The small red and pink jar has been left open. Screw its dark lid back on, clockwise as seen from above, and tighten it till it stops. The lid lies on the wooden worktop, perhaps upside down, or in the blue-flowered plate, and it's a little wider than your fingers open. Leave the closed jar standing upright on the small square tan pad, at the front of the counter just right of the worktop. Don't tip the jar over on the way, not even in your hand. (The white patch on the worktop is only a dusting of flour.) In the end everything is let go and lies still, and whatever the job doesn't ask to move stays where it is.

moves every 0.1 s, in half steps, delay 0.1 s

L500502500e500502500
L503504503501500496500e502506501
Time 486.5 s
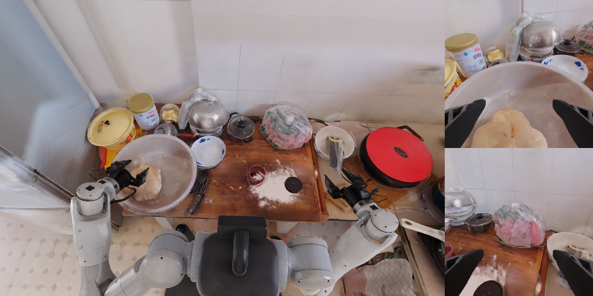C560 R615738355469528591595502532083e583761256 L414734363534555576591500459083e406732243

L508510506500498490500e505512505
L511516512501498485500e510518508
L516520517500498482500e513524511
L521524520501498477500e516530517
L528528524500498473500e519534520
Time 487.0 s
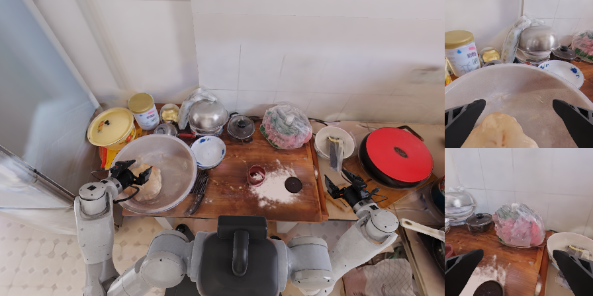C560 R615738355469528591595502532083e583761256 L418738366541549577591488460083e409736246

L538532530499498469500e522538524
L549532536498500466500e526540531
L561534541498502464500e529544536
L574532544497504462500e532544542
L591528548497508460500e536544549
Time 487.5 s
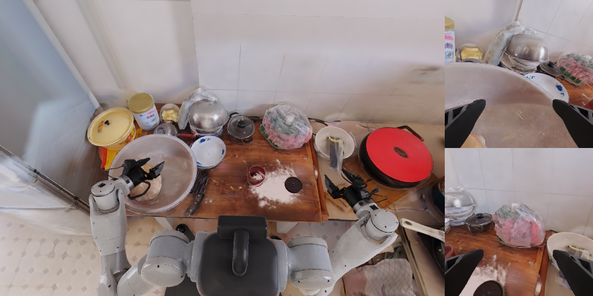C560 R615738355469528591595502532083e583761256 L430746374553537576584463460083e414745253

L607524553497510460500e538542557
L626518555495514460500e541540562
L644508553495518460500e545536570
L659496549493522463500e547532577
L677486545492526465500e550526583
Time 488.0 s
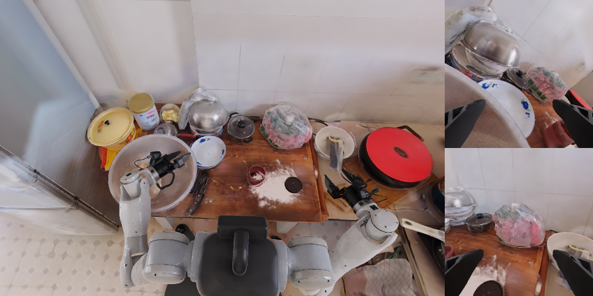C560 R615738355469528591595502532083e583761256 L466750388574516565556433452083e426756270

L691474535493530469500e553518588
L704466520492534473500e556510592
L712458504493538479500e557500594
L716452484492542485500e557490595
L715450464494544491500e559482595
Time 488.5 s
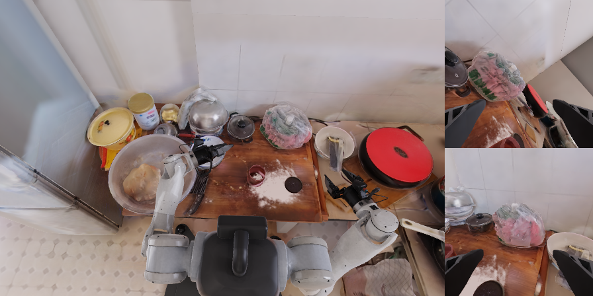C560 R615738355469528591595502532083e583761256 L519741392593501538523419446083e440757293

L713454444496544499500e561472593
L704462426498544509500e560462591
L690472408501544514500e559454587
L673488396505542519500e560446580
L654508392506540527500e559440575
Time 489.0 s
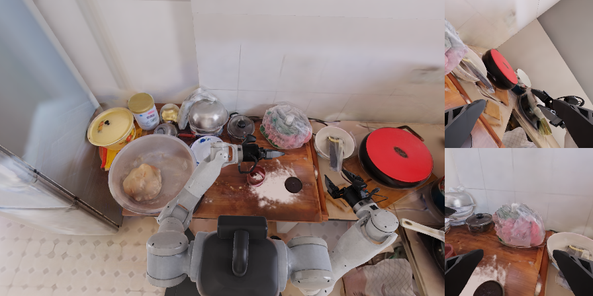C560 R615738355469528591595502532083e583761256 L566732374600507503507419442083e454749314

L631526391510538533500e559432568
L605544397515532538500e555428561
L581562407518528541500e551426552
L558572425520524543500e551424543
L537586446523520546500e549424536
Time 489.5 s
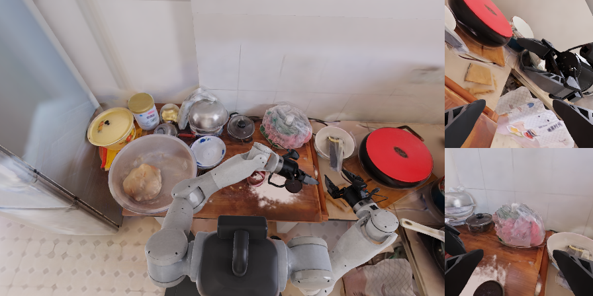C560 R615738355469528591595502532083e583761256 L595742347589538476512429431083e468732329

L517590465527516545500e546424528
L497586488528510543500e540426521
L484582510530506542500e537430516
L473574527530504540500e537432510
L466564539529502538500e532436507
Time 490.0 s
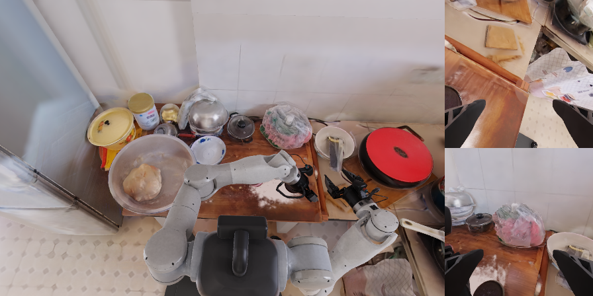C560 R615738355469528591595502532083e583761256 L596766342561577482528458414083e480712336

L461554552531500534500e530442503
L460542557530498530500e525450500
L459530561527496527500e522456497
L464518558524496523500e520460497
L467512553521496518500e516466496
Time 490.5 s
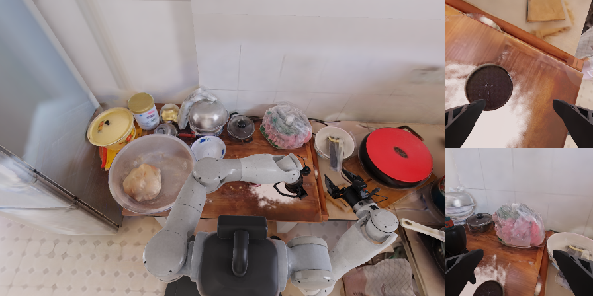C560 R615738355469528591595502532083e583761256 L587776354541591502537486408083e486701336

L473506543518498514500e512474497
L479502534513498511500e510482498
L490500517506500507500e508490498
L496500509e502496500
hold
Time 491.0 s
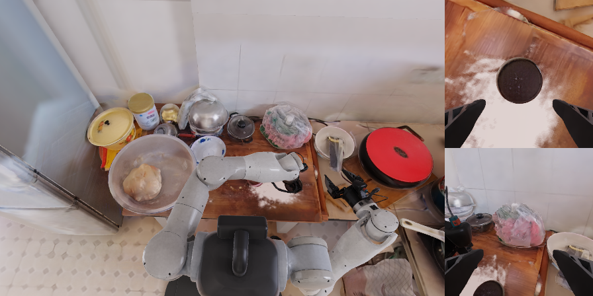C560 R615738355469528591595502532083e583761256 L581777362532594513539499408083e489696335

hold
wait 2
L502512500
L504524501
L504532499
L504530501e513500495
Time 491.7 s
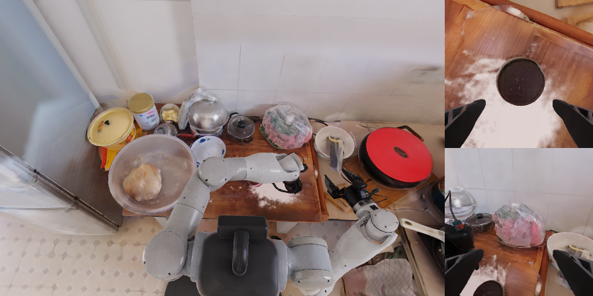C560 R615738355469528591595502532083e583761256 L582780362531594513538500408083e490697335

L504528501502498500500e515498492
L503514503
L500516502
L502520500
L504522499
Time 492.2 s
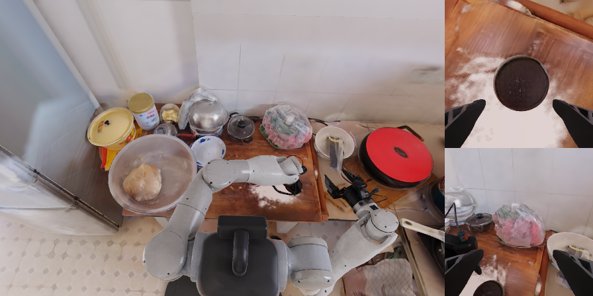C560 R615738355469528591595502532083e583761256 L583785363531594514539501408083e492698333

L504518501
L502518500
L502516500
L504514499
L502512500
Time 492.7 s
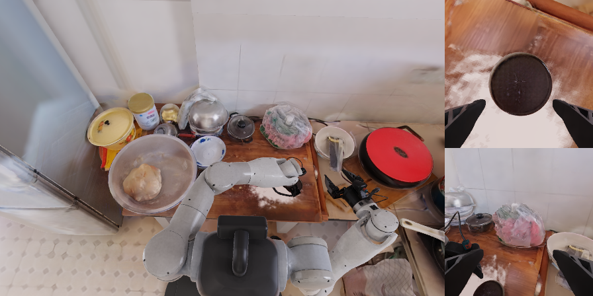C560 R615738355469528591595502532083e583761256 L584789363531594514539501408083e494700332

L500512500
L502512500
L502512500
L502510500
L500510500
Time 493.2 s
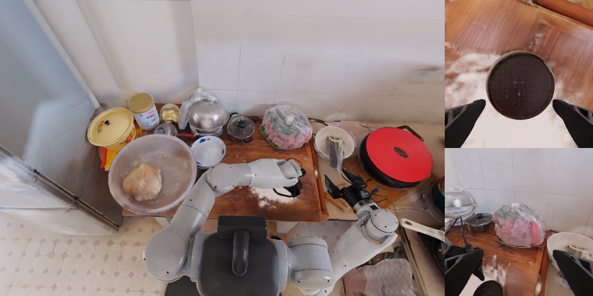C560 R615738355469528591595502532083e583761256 L584792363531594514539501408083e495702332

L501508498
L502508500
L504508499
L502510501
L502508500
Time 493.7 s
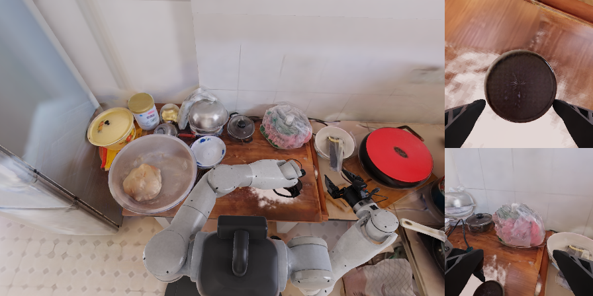C560 R615738355469528591595502532083e583761256 L584794363531594514539501408083e496703331

L504506501
L508506500
L506506501
L502504501
hold
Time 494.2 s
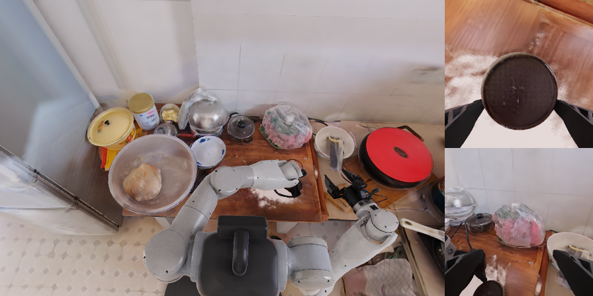C560 R615738355469528591595502532083e583761256 L586795364531594514539501408083e498704330

hold
hold
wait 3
L500500500500500500460
L500500500500500500460
L500500500500500500460
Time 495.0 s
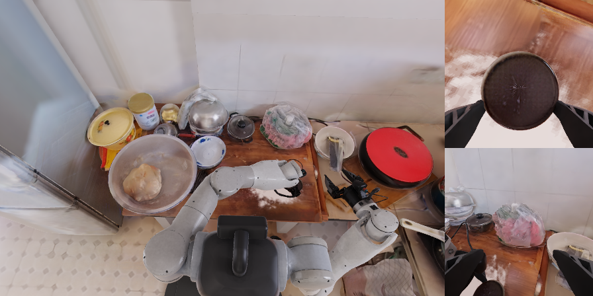C560 R615738355469528591595502532083e583761256 L586795364531594514539501408076e498704330

L500500500500500500460
L500500500500500500460
L500488500
L500476500
L500474502
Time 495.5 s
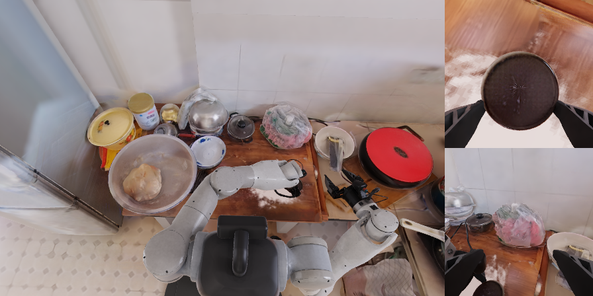C560 R615738355469528591595502532083e583761256 L586794363531594514539501408076e498704330

L499476504
L499472502
L499474504
L499486504
L500496502
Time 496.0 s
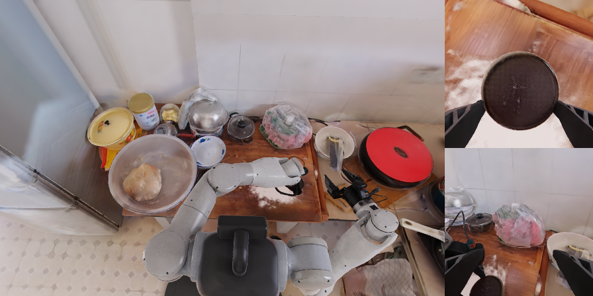C560 R615738355469528591595502532083e583761256 L586788363531594514539501408076e496700331

L499498502
L499496502
L499496502
L501496504
hold
hold
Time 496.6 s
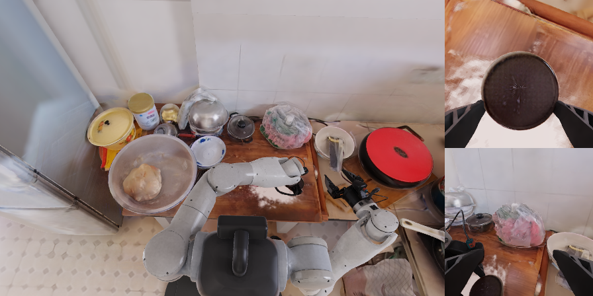C560 R615738355469528591595502532083e583761256 L585788363531594514539501408076e496700331

hold
hold
L499496504500502498490e495496503
L492482516503506497490e484482510
L479466532507512496490e469462517
L468450538511518493490e458442522
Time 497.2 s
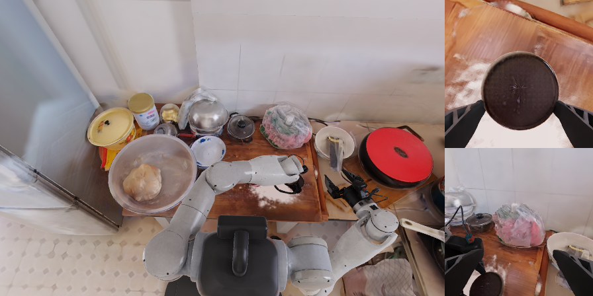C560 R615738355469528591595502532083e583761256 L585785365534593514536501407076e493697333

L454436540511524493490e446424523
L438426533512530497490e436410517
L425420520510534500490e430400506
L412416500506536501490e423394495
L397416483503538503490e420392482
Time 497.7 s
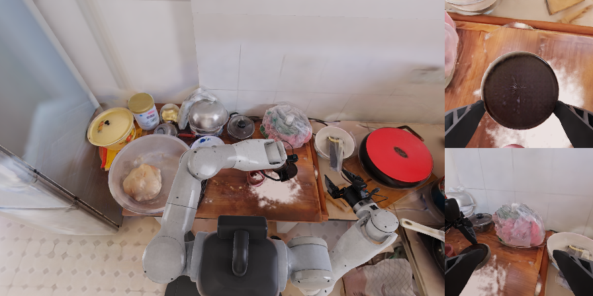C560 R615738355469528591595502532083e583761256 L568764373542590511509508401076e476674335

L387420465498538509490e419396470
L384428451496534511490e423406459
L388436442494532510490e427416451
L394446434492530510490e435430450
L408458439494524510490e444446454
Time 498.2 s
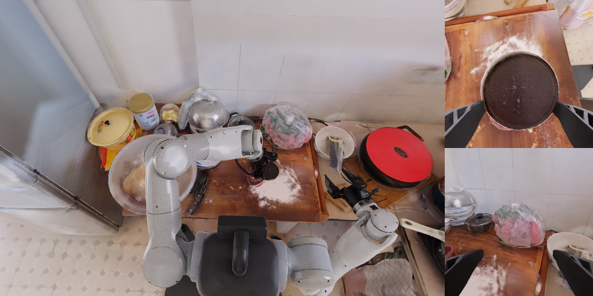C560 R615738355469528591595502532083e583761256 L540745360537593494477503403075e458652327

L431470452496516507490e459462464
L458486469495510505490e479480478
L483496488e492492492
L494502499
L496502501
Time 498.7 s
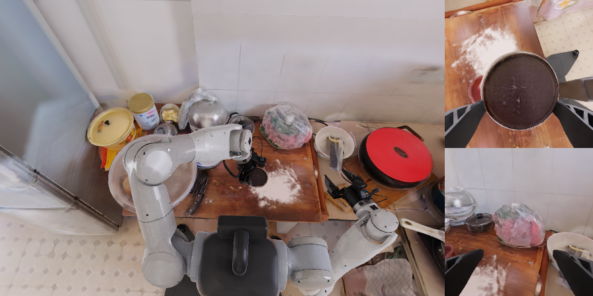C560 R615738355469528591595502532083e582761256 L531741353533594489469500405075e451645321

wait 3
R495512503e495500497
R476544510497494497500e483504488
R445586519493488496500e467504475
R415618524493484496500e454504461
R385634519495480497500e440502452
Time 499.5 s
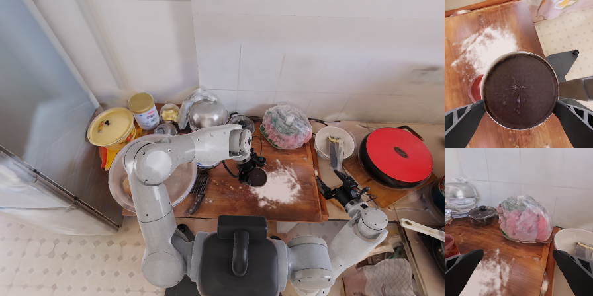C560 R608749358465531589593499537083e578761253 L531741353533594489469500405075e451645321

R359636510498480500500e432498446
R340624502503480503500e428492445
R332602492508482508500e430488447
R337576487511486512500e435484451
R354552483511488514500e443482460
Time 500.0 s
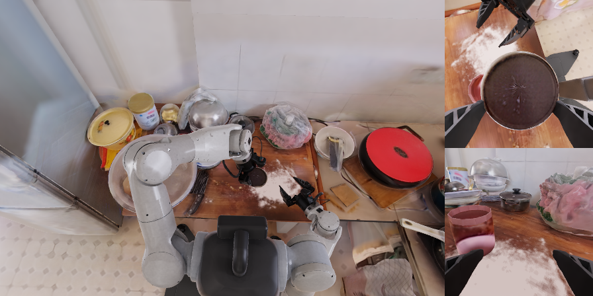C560 R572777360452526584586497551083e562760241 L531741353533594489469500405075e451645321

R388528485509492512500e456484471
R432514489504498509500e473490482
R472506494e489494490
R493504497
hold
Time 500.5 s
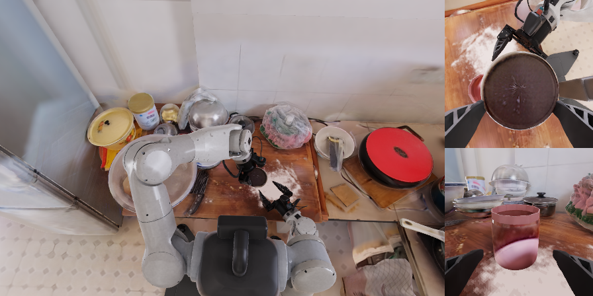C560 R552783358447517583584500554083e554757235 L531741353533594489469500405075e451645321

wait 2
R492504508
R485508516
R480508521
R482506521502498500500
R484504520
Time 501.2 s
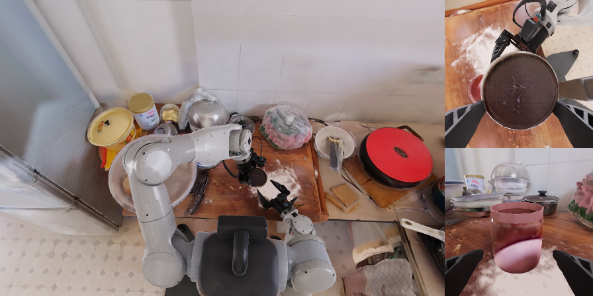C560 R550784361447517583584500554083e553758236 L531741353533594489469500405075e451645321

R488504519
R488504517
R487504515
R492502510
R494500512
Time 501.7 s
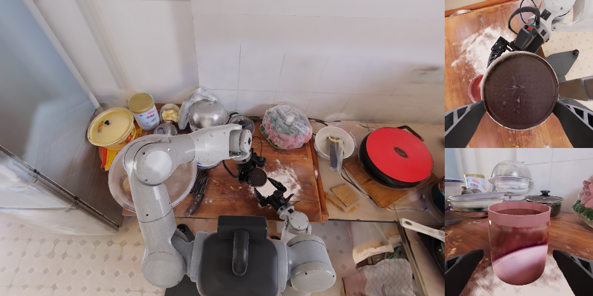C560 R546786365446517582584500555083e553759240 L531741353533594489469500405075e451645321

R493502512
R491502512
R493502512
R494500512
R494500510
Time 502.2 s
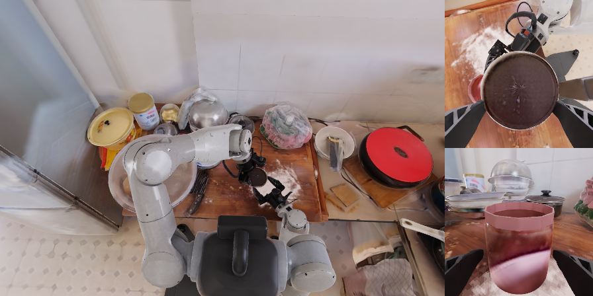C560 R545786367446517582584500555083e552760242 L531741353533594489469500405075e451645321

R496502507
R496502507
R496502509
R494500510
R494502508
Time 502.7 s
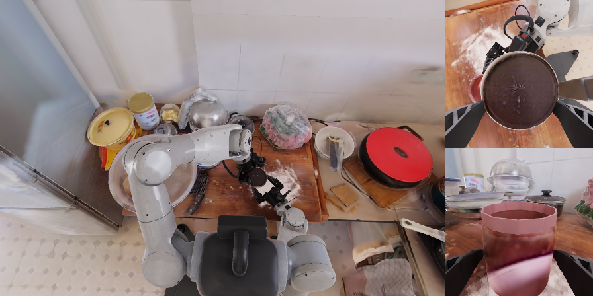C560 R544786369446517582584500555083e552761243 L531741353533594489469500405075e451645321

R494502508
R494502508
R494500510
R494500510
R494500508
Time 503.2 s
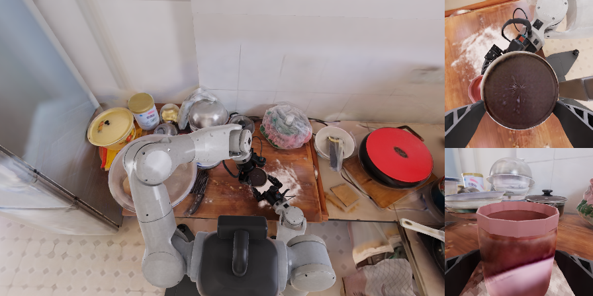C560 R543787371446517583584500555083e552761244 L531741353533594489469500405075e451645321

R497500505
hold
hold
hold
R498500500500500500460
R500500500500500500460
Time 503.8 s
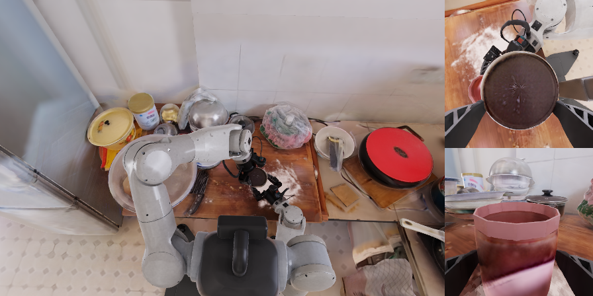C560 R542787371446517583584500555082e552761245 L531741353533594489469500405075e451645321

R500500500500500500460
R500500500500500500460
R500500500500500500460
R500488500
R500476500
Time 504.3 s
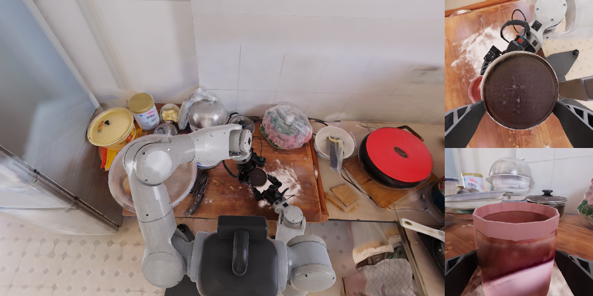C560 R542787371446518582584500555081e552761245 L531741353533594489469500405075e451645321

R500472500
R499480502
R498490500
R498492500
R500492500
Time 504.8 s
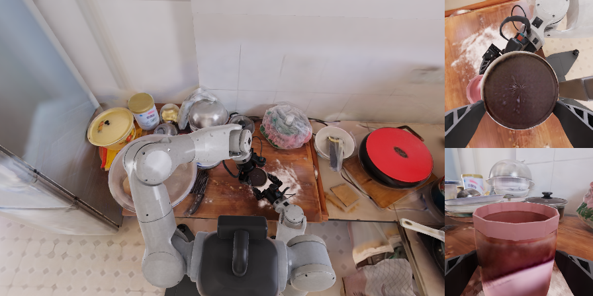C560 R542784371446518582584500555081e552761245 L531741353533594489469500405075e451645321

R500492500
R498492500
R499494502
R500496502
R500498502
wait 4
R501500496500500498490e511498493
R503498487503502495490e535494473
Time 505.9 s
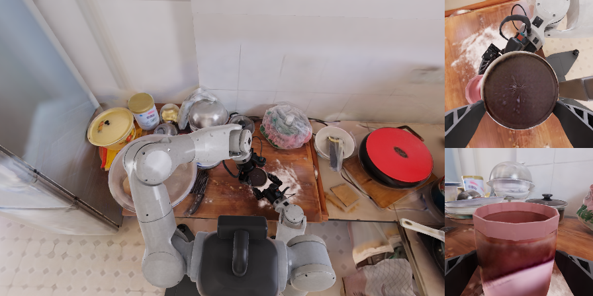C560 R542783372446517583584500555081e553761244 L531741353533594489469500405075e451645321

R500496473504500493490e565486452
R490498455504498493490e586476439
R478500441e599462432
R465508428498496500490e604450435
R459512423493496506490e594446447
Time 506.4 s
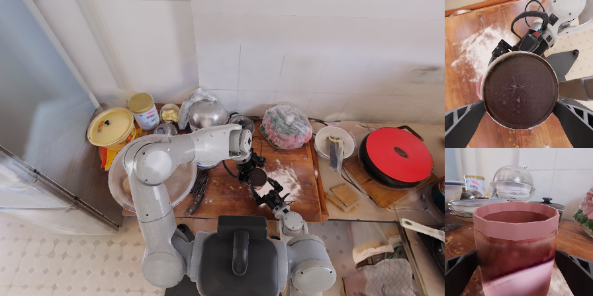C560 R540782362448516584585495553081e572755232 L531741353533594489469500405075e451645321

R465514430491496506490e575452462
R476510452493496504490e546468477
R489506478e519486492
R496500493
hold
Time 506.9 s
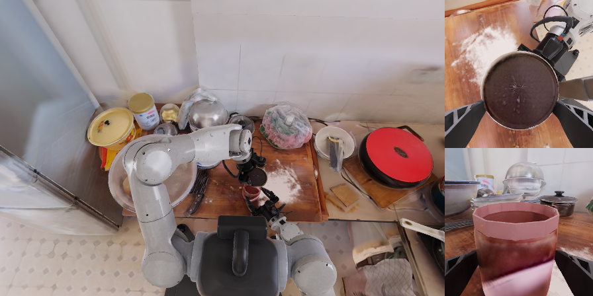C560 R536784352446518582584500555081e584747225 L531741353533594489469500405075e451645321

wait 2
R500502500
R500506500
R500510500
R500512500
R500512500
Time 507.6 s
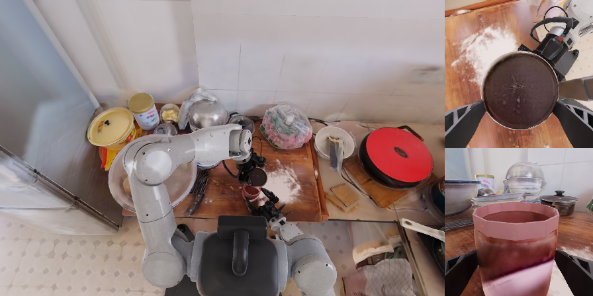C560 R536785352446518582584500555081e584747225 L531741353533594489469500405075e451645321

R500512500502502500490
R498510500
R498512500
R500506502
R500504500
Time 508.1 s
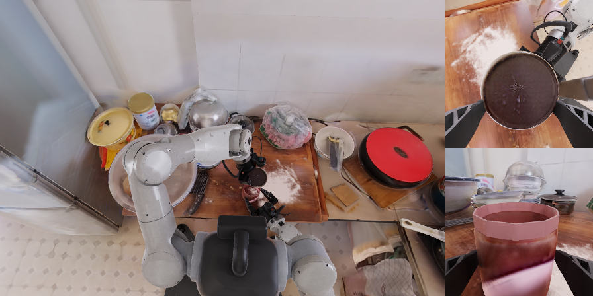C560 R535787352447517583584499554081e583748226 L531741353533594489469500405075e453647322

R500504500
R500504500
R502504500
R502504500
R500504500
R500504500
R502504500
R501504498
R500504498
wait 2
L502536508502506501490e515512513
L502616518502520501490e547544544
L499680506499534502490e572574563
L496654491496530501490e561568549
L498570492498512500490e527532520
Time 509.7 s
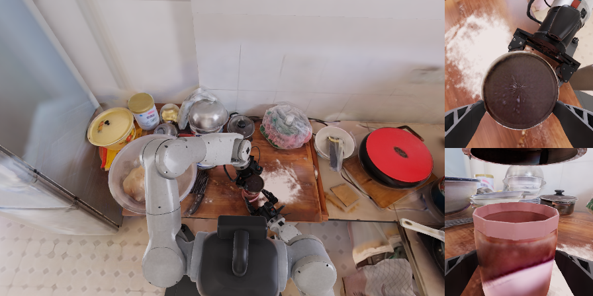C560 R535787352447516583584499554081e583748226 L531765355530594484453500412075e460653328

L499514502
hold
hold
hold
L499502504500502500490
L497506507500504498490
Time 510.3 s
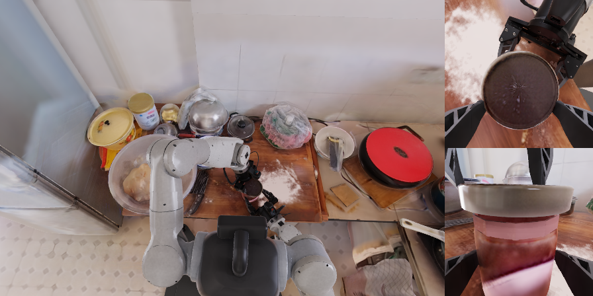C560 R535787352447516583584499554081e583748226 L531770355530594483451500413075e463657331

L496508507
L495510505
L497508503
L498510500
L499510502
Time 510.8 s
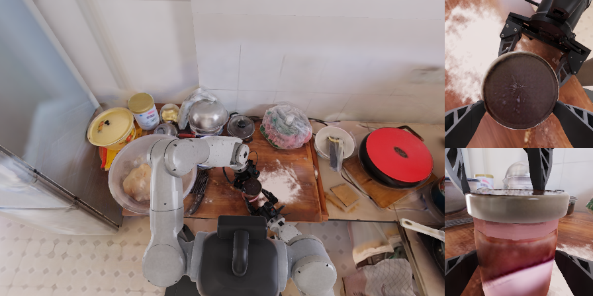C560 R535787352447516583584499554081e583748226 L530772356530594482449500414075e463659332

L498510500
L502510500
L502508500
L502508501
L502508501
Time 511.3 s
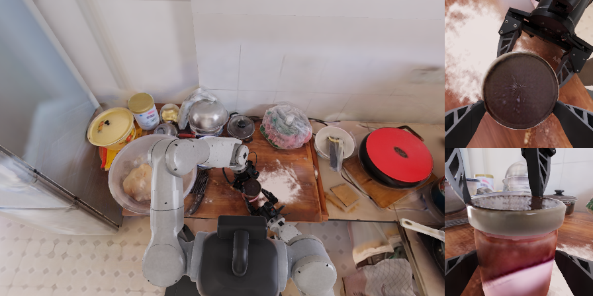C560 R535787352447516583584499554081e583748226 L530774356530594482449500414075e463660332

L502510500
L502506500
L502502500502502500514
L502502500502502500508
L502500500500502500507
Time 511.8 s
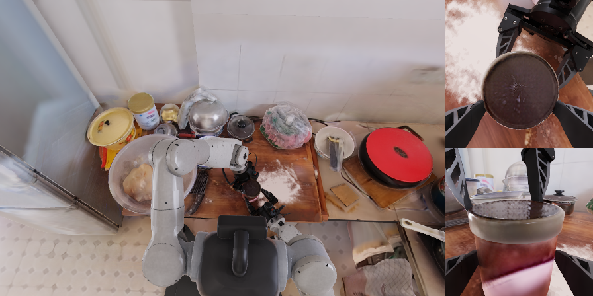C560 R535787352447516583584499554081e583748226 L530775356530594483449500414078e463661333

hold
hold
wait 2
L498502500
L495502503
L497502503
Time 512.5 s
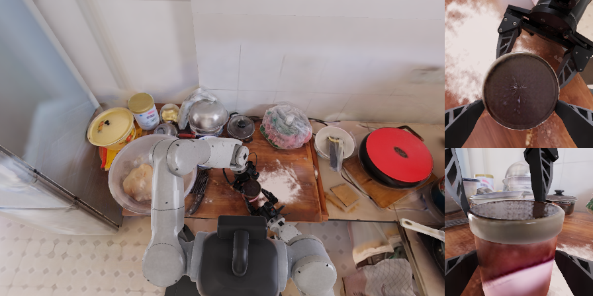C560 R535787352447516583584499554081e583748226 L530775356530594482448500414081e464660333

hold
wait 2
L498500500507498511500
L498500499513500522500
L503498495516502525500
L503496497516500525500
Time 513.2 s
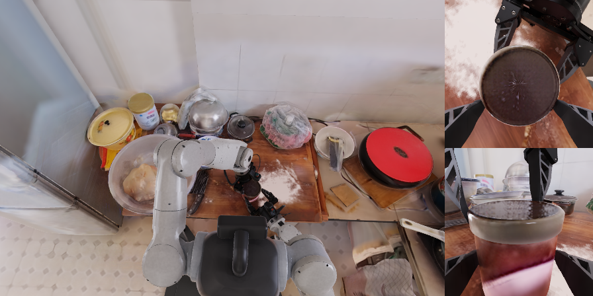C560 R535787352447516583584499554081e583748226 L529776356520597488449500414081e469659331

L501496498514500525500
L502496500514502523500
L506496499510502516500
L511496495506500507500
L508496498502500501481e497504505
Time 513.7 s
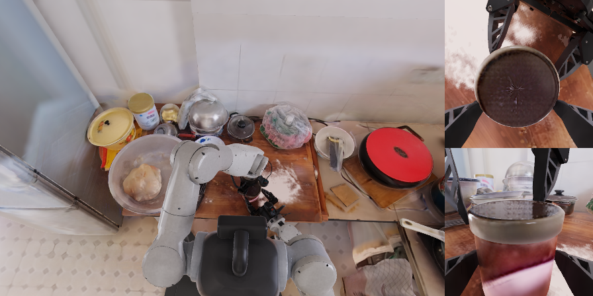C560 R535787352447516583584499554081e583748226 L529776356500600499449500414081e480656327

L504498499500500500481e491506506
L503500495498500499487
L505500495500500498489
L505500495500500500489
L505500495500500500489
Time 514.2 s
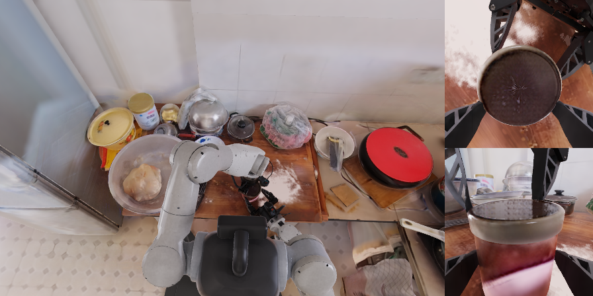C560 R535787352447516583584499554081e583748226 L529775356500600500449500414074e480656327

L507500496500518498490
L508502498498534499490
L508502498498540500490
L508502498498540500490
L507502496498540500490e492510508
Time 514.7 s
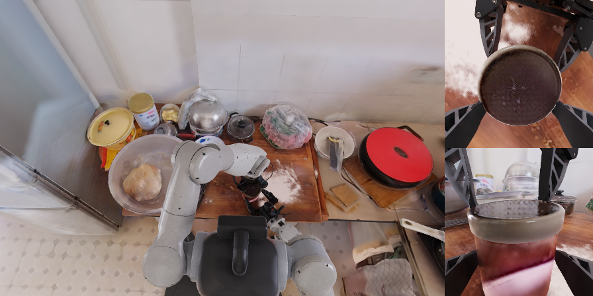C560 R535787352447516583584499554081e583748226 L530775357500600501430501428073e480656327

L507502496498540500490e488512511
L507502494498538499490
L505502495498538500490
L504504493498540500490
L506504492498540500490
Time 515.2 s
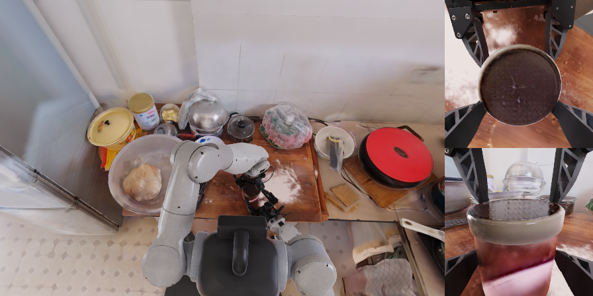C560 R535787352447516583584499554081e583748226 L532775359501600501409501458073e480658328

L504504493498540500490e492512510
L504504493499540502490e490514511
L504504491496540501490
L506504490496540501490
R504502501 L506504490498538500490
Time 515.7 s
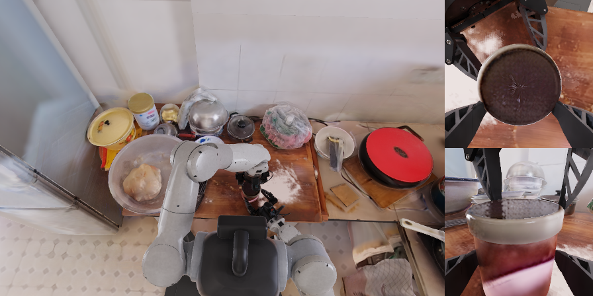C560 R535787352446516583584499554081e583748226 L534775359501600501400501494073e479659329

R505502503 L506504490498540500490
R505502503 L504504491498540500490e492512510
R505502503 L504504491498540500490e488514511
R507502503 L504504491498536500490
R507502504 L502504491498534500490
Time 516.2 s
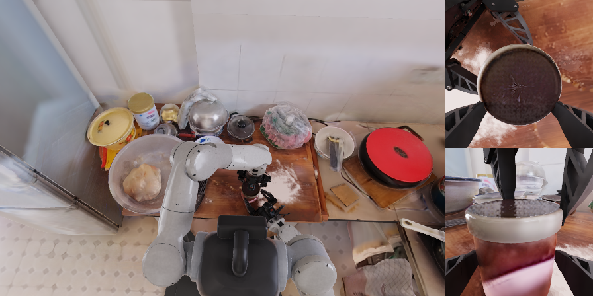C560 R534787351446516583584499555081e583748226 L535775358501600501405500530072e478661330

R507502504 L502504491498530500490
R507500504 L500504492498528500490
R507500504 L500504492498526500490
R509502504 L498504492498524500490e486516511
R509500504 L499504494499522502490e486516511
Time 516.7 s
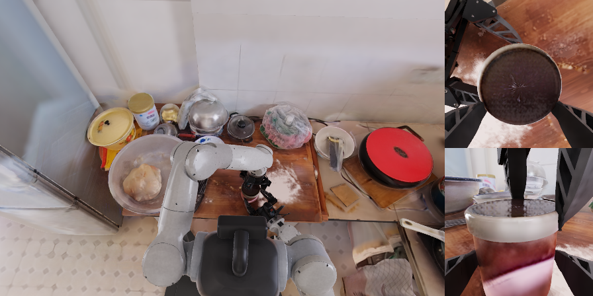C560 R534787351446516582584499555081e583748226 L537775358501600501416500554072e478662331

R509500504 L499504494499520502490
R509500504 L497504495498510500490
R509500504 L495504495
R509500504 L493504496
R509500504 L495504495
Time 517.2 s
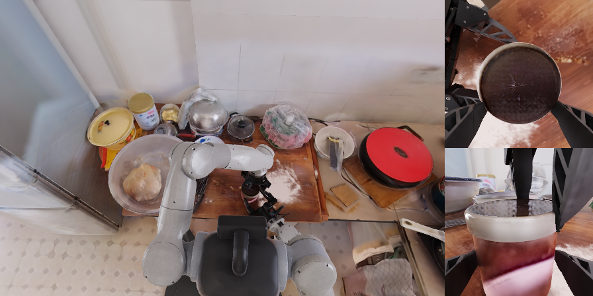C560 R534787351446516582584500555081e583748226 L537775358501600501422500562071e476664333

R509500504 L495504495
R509500504 L495504495
R509500504 L495504495
R509500504 L495504495
R509500504 L495504495
R509500504 L495504495
R509500504 L495504495
R509500504 L495504495
R509500504 L495504495
R509500504 L500502498500506500514
R509500504 L505500503500512500511
R509500504 L505500505500510500508
R507500504 L509498510501506498500
R507500504 L505488505
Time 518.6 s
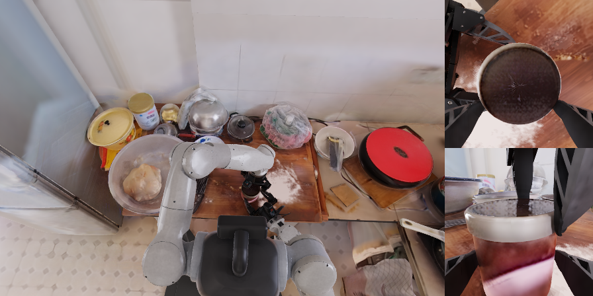C560 R535787351446517583584500555081e583748226 L538775357501600500426501568081e476665333

R505500503 L501476504
R505500503 L499468504
L497476505
R500494500 L496480499
R496486499 L492480492
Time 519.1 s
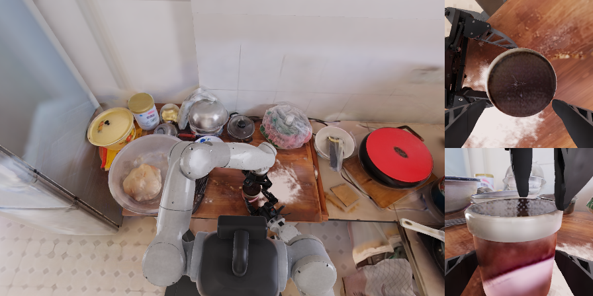C560 R535787352447517583584500554081e583748226 L538770356501600499427501568081e475662332

R493480497502498501490 L493476487
R491474498 L493476487
R489468498 L493478487
R488466503505498503490 L492484492
R491470504505498503490 L495488495
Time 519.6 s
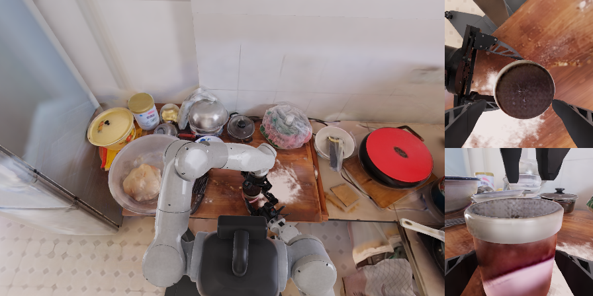C560 R535786351447519583584500554081e583747225 L536765351501600499427501569081e473656329

R493472504507498503490 L495488497
R493472504507498503490 L496488499
R493472504505498503490 L496490499
R493474504 L498492499
R493474504505498503490 L498492500
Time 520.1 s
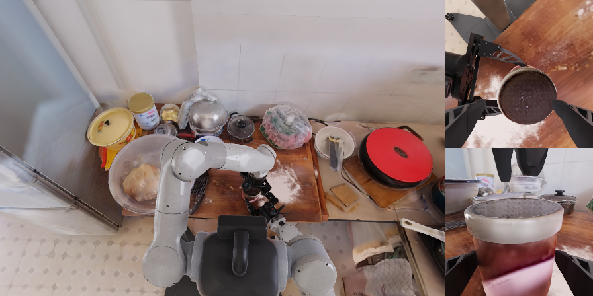C560 R535784351447519583584500554081e584747224 L536763349501600499427501569081e472654328

R492474502505498503490 L498492500
R492474502507498503490 L498492500
R493474504507498503490 L498492500
R493474504505498503490 L496492501
R493474504 L496492501
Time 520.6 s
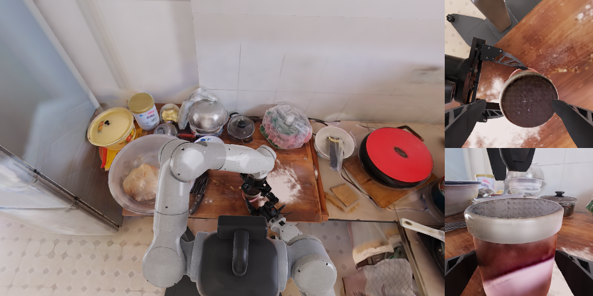C560 R535783351447519583584500554081e584746224 L535761348501600499427501569081e471652327

R493474504505498503490 L498492500e502486489
R492474502507498503490 L498492500e502486489
R490474502507498503490 L496494501
R490476502505498503490 L496494501
R493476504 L497496505
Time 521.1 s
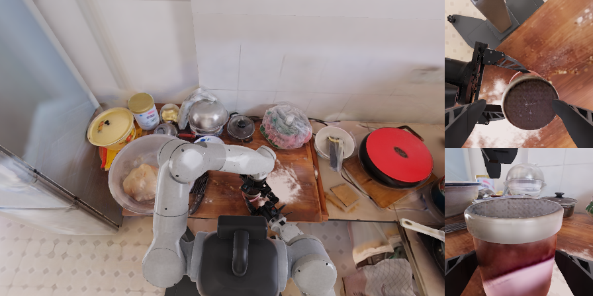C560 R535782351447519583584500554081e584746224 L535760346501600499427501569081e471651325

R493478504505498503490 L497498507
R493480504507498503490 L499498506
R490480502507498503490 L499498506
R492484502 L499498506
R496490501 L499498506
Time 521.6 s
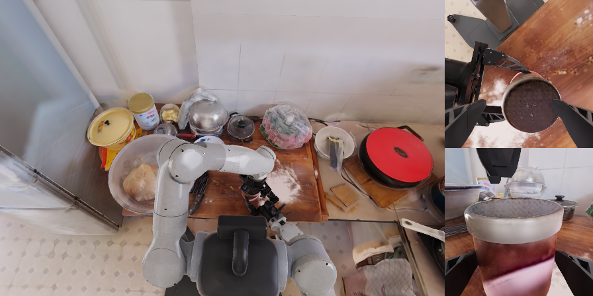C560 R535780351446517583584499555081e584746224 L534760346501600500427501568081e471650325

R499494502 L499500504
hold
hold
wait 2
R514502509500504498490e499502502
R560506535501516496490e492510508
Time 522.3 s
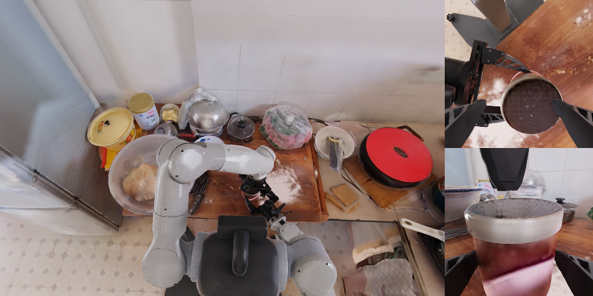C560 R535779352446516583584499555081e583747225 L534759347501600500427501568081e471650325

R627510567502532489490e484520518
R691510587503546487490e476530528
R742500587505558486490e469534536
R778494566504568491490e466536541
R795490534503574495490e463536546
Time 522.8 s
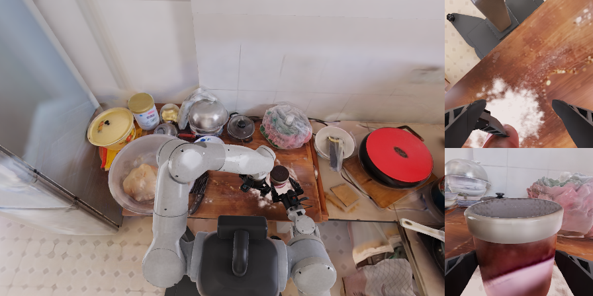C560 R576780368480517597597491522081e579752230 L534759347501600500427501568081e471650325

R795494495502576501490e462534550
R774500459504574507490e464530549
R737510432503566512490e468524547
R687518421501556514490e472520539
R635520427503544512490e479514532
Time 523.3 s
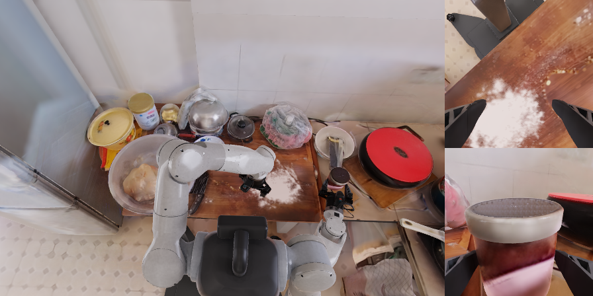C560 R646781360543516589590497457081e570760241 L534759347501600500427501568081e471650325

R579516451502526508490e486508520
R532510478499510504490e496504509
R509502496
hold
hold
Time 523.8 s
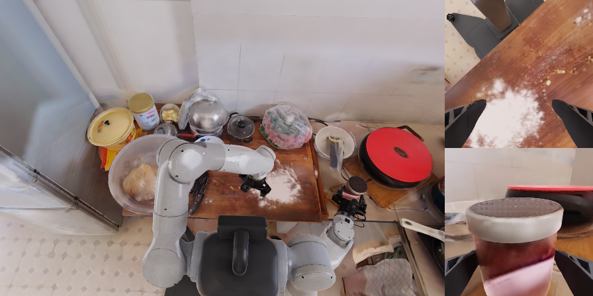C560 R656783354552518584585500447081e567761245 L534759347501600500427501568081e471650325

hold
R500506498
R496512499
R493516497
R493516497
R495514497
R498512499
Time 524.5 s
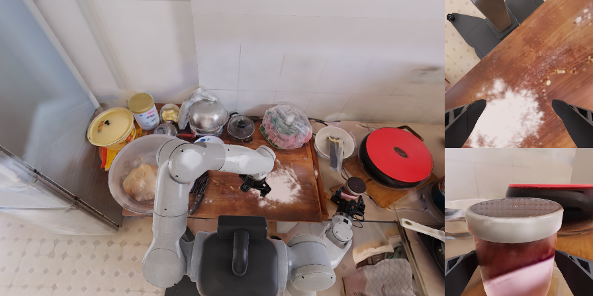C560 R655785354552518584585500447081e567761245 L534759347501600500427501568081e471650325

R498512499
R498512499
R496512499
R496512499
R498510499
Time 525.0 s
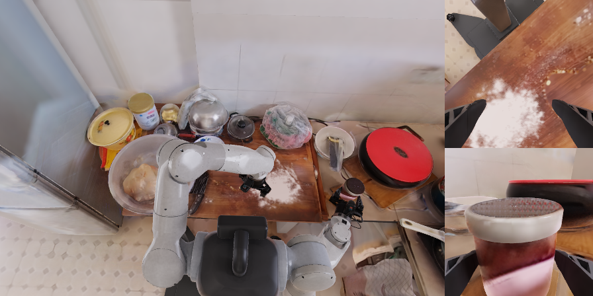C560 R654787354552518584585500447081e566761245 L534759347501600500427501568081e471650325

R498508499
R498508499
R500510500
R500512500
R500510500
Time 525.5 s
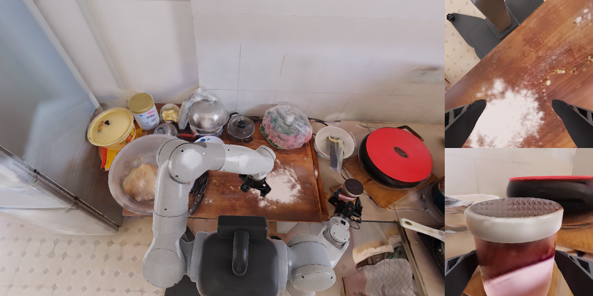C560 R654789353552518584585500447081e566762245 L534759347501600500427501568081e471650325

R500510500
R500510500
R500506500
hold
hold
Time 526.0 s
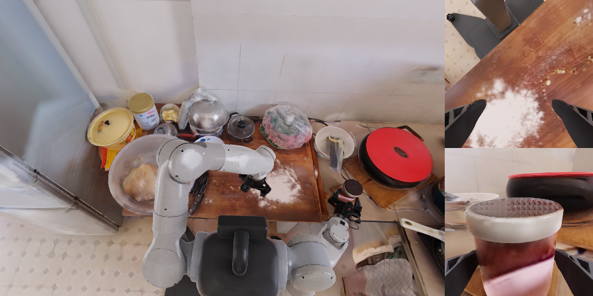C560 R654790353552518584585500447081e566762245 L534759347501600500427501568081e471650325

hold
R498502500500500498514
hold
hold
hold
hold
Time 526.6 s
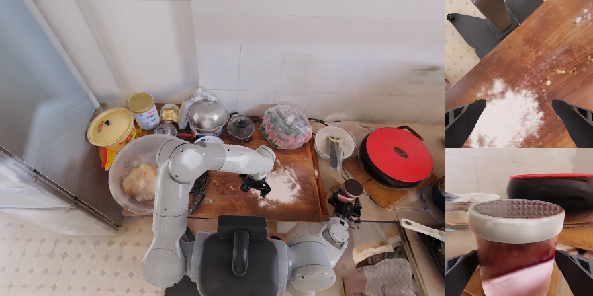C560 R654790353552517584585499447082e566762245 L534759347501600500427501568081e471650325

hold
R493502489
R489498480
R486492475
R488488474
R490492482
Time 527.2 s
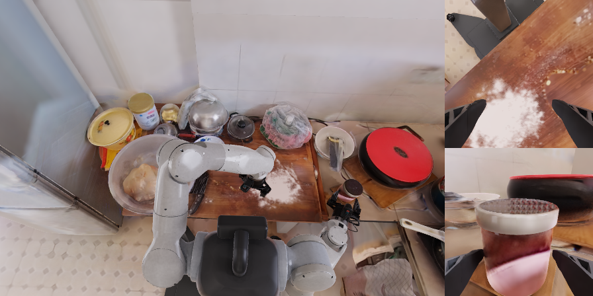C560 R651789349552517584585500447082e563761242 L534759347501600500427501568081e471650325

R492488483
R490482482
R489480478
R489480478
R492486483
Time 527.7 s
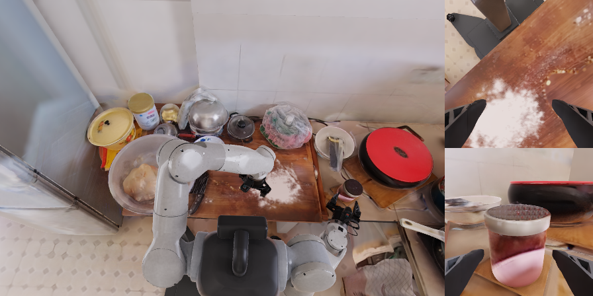C560 R649786345552517584585500447082e559759238 L534759347501600500427501568081e471650325

R492486485
R490482482
R489478478
R489480478
R490482482
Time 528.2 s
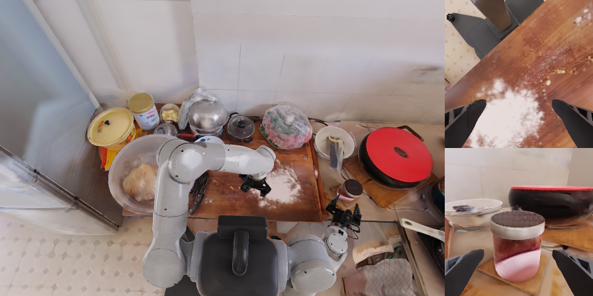C560 R646782341552517584585500447082e557757234 L534759347501600500427501568081e471650325

R495490489
R499496496
hold
hold
hold
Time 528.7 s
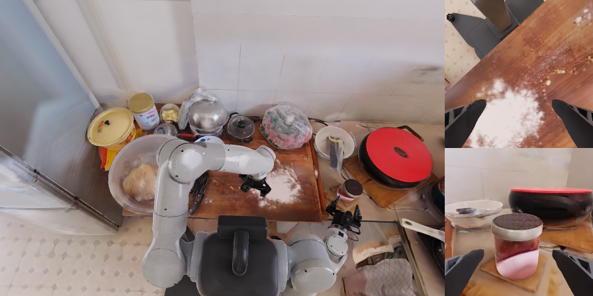C560 R645780340552517583585500447082e555756233 L534759347501600500427501568081e471650325

hold
hold
hold
hold
hold
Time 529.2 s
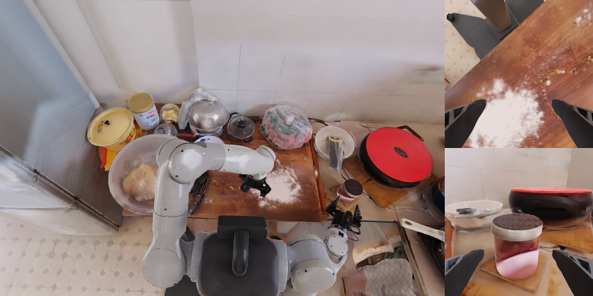C560 R645780340552517584585499447082e555756233 L534759347501600500427501568081e471650325

hold
hold
hold
hold
hold
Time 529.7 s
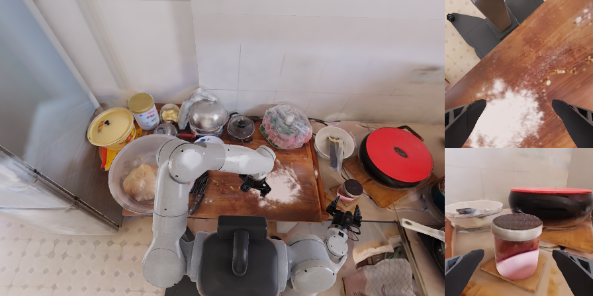C560 R645780340552517584585499447082e555756233 L534759347501600500427501568081e471650325

done
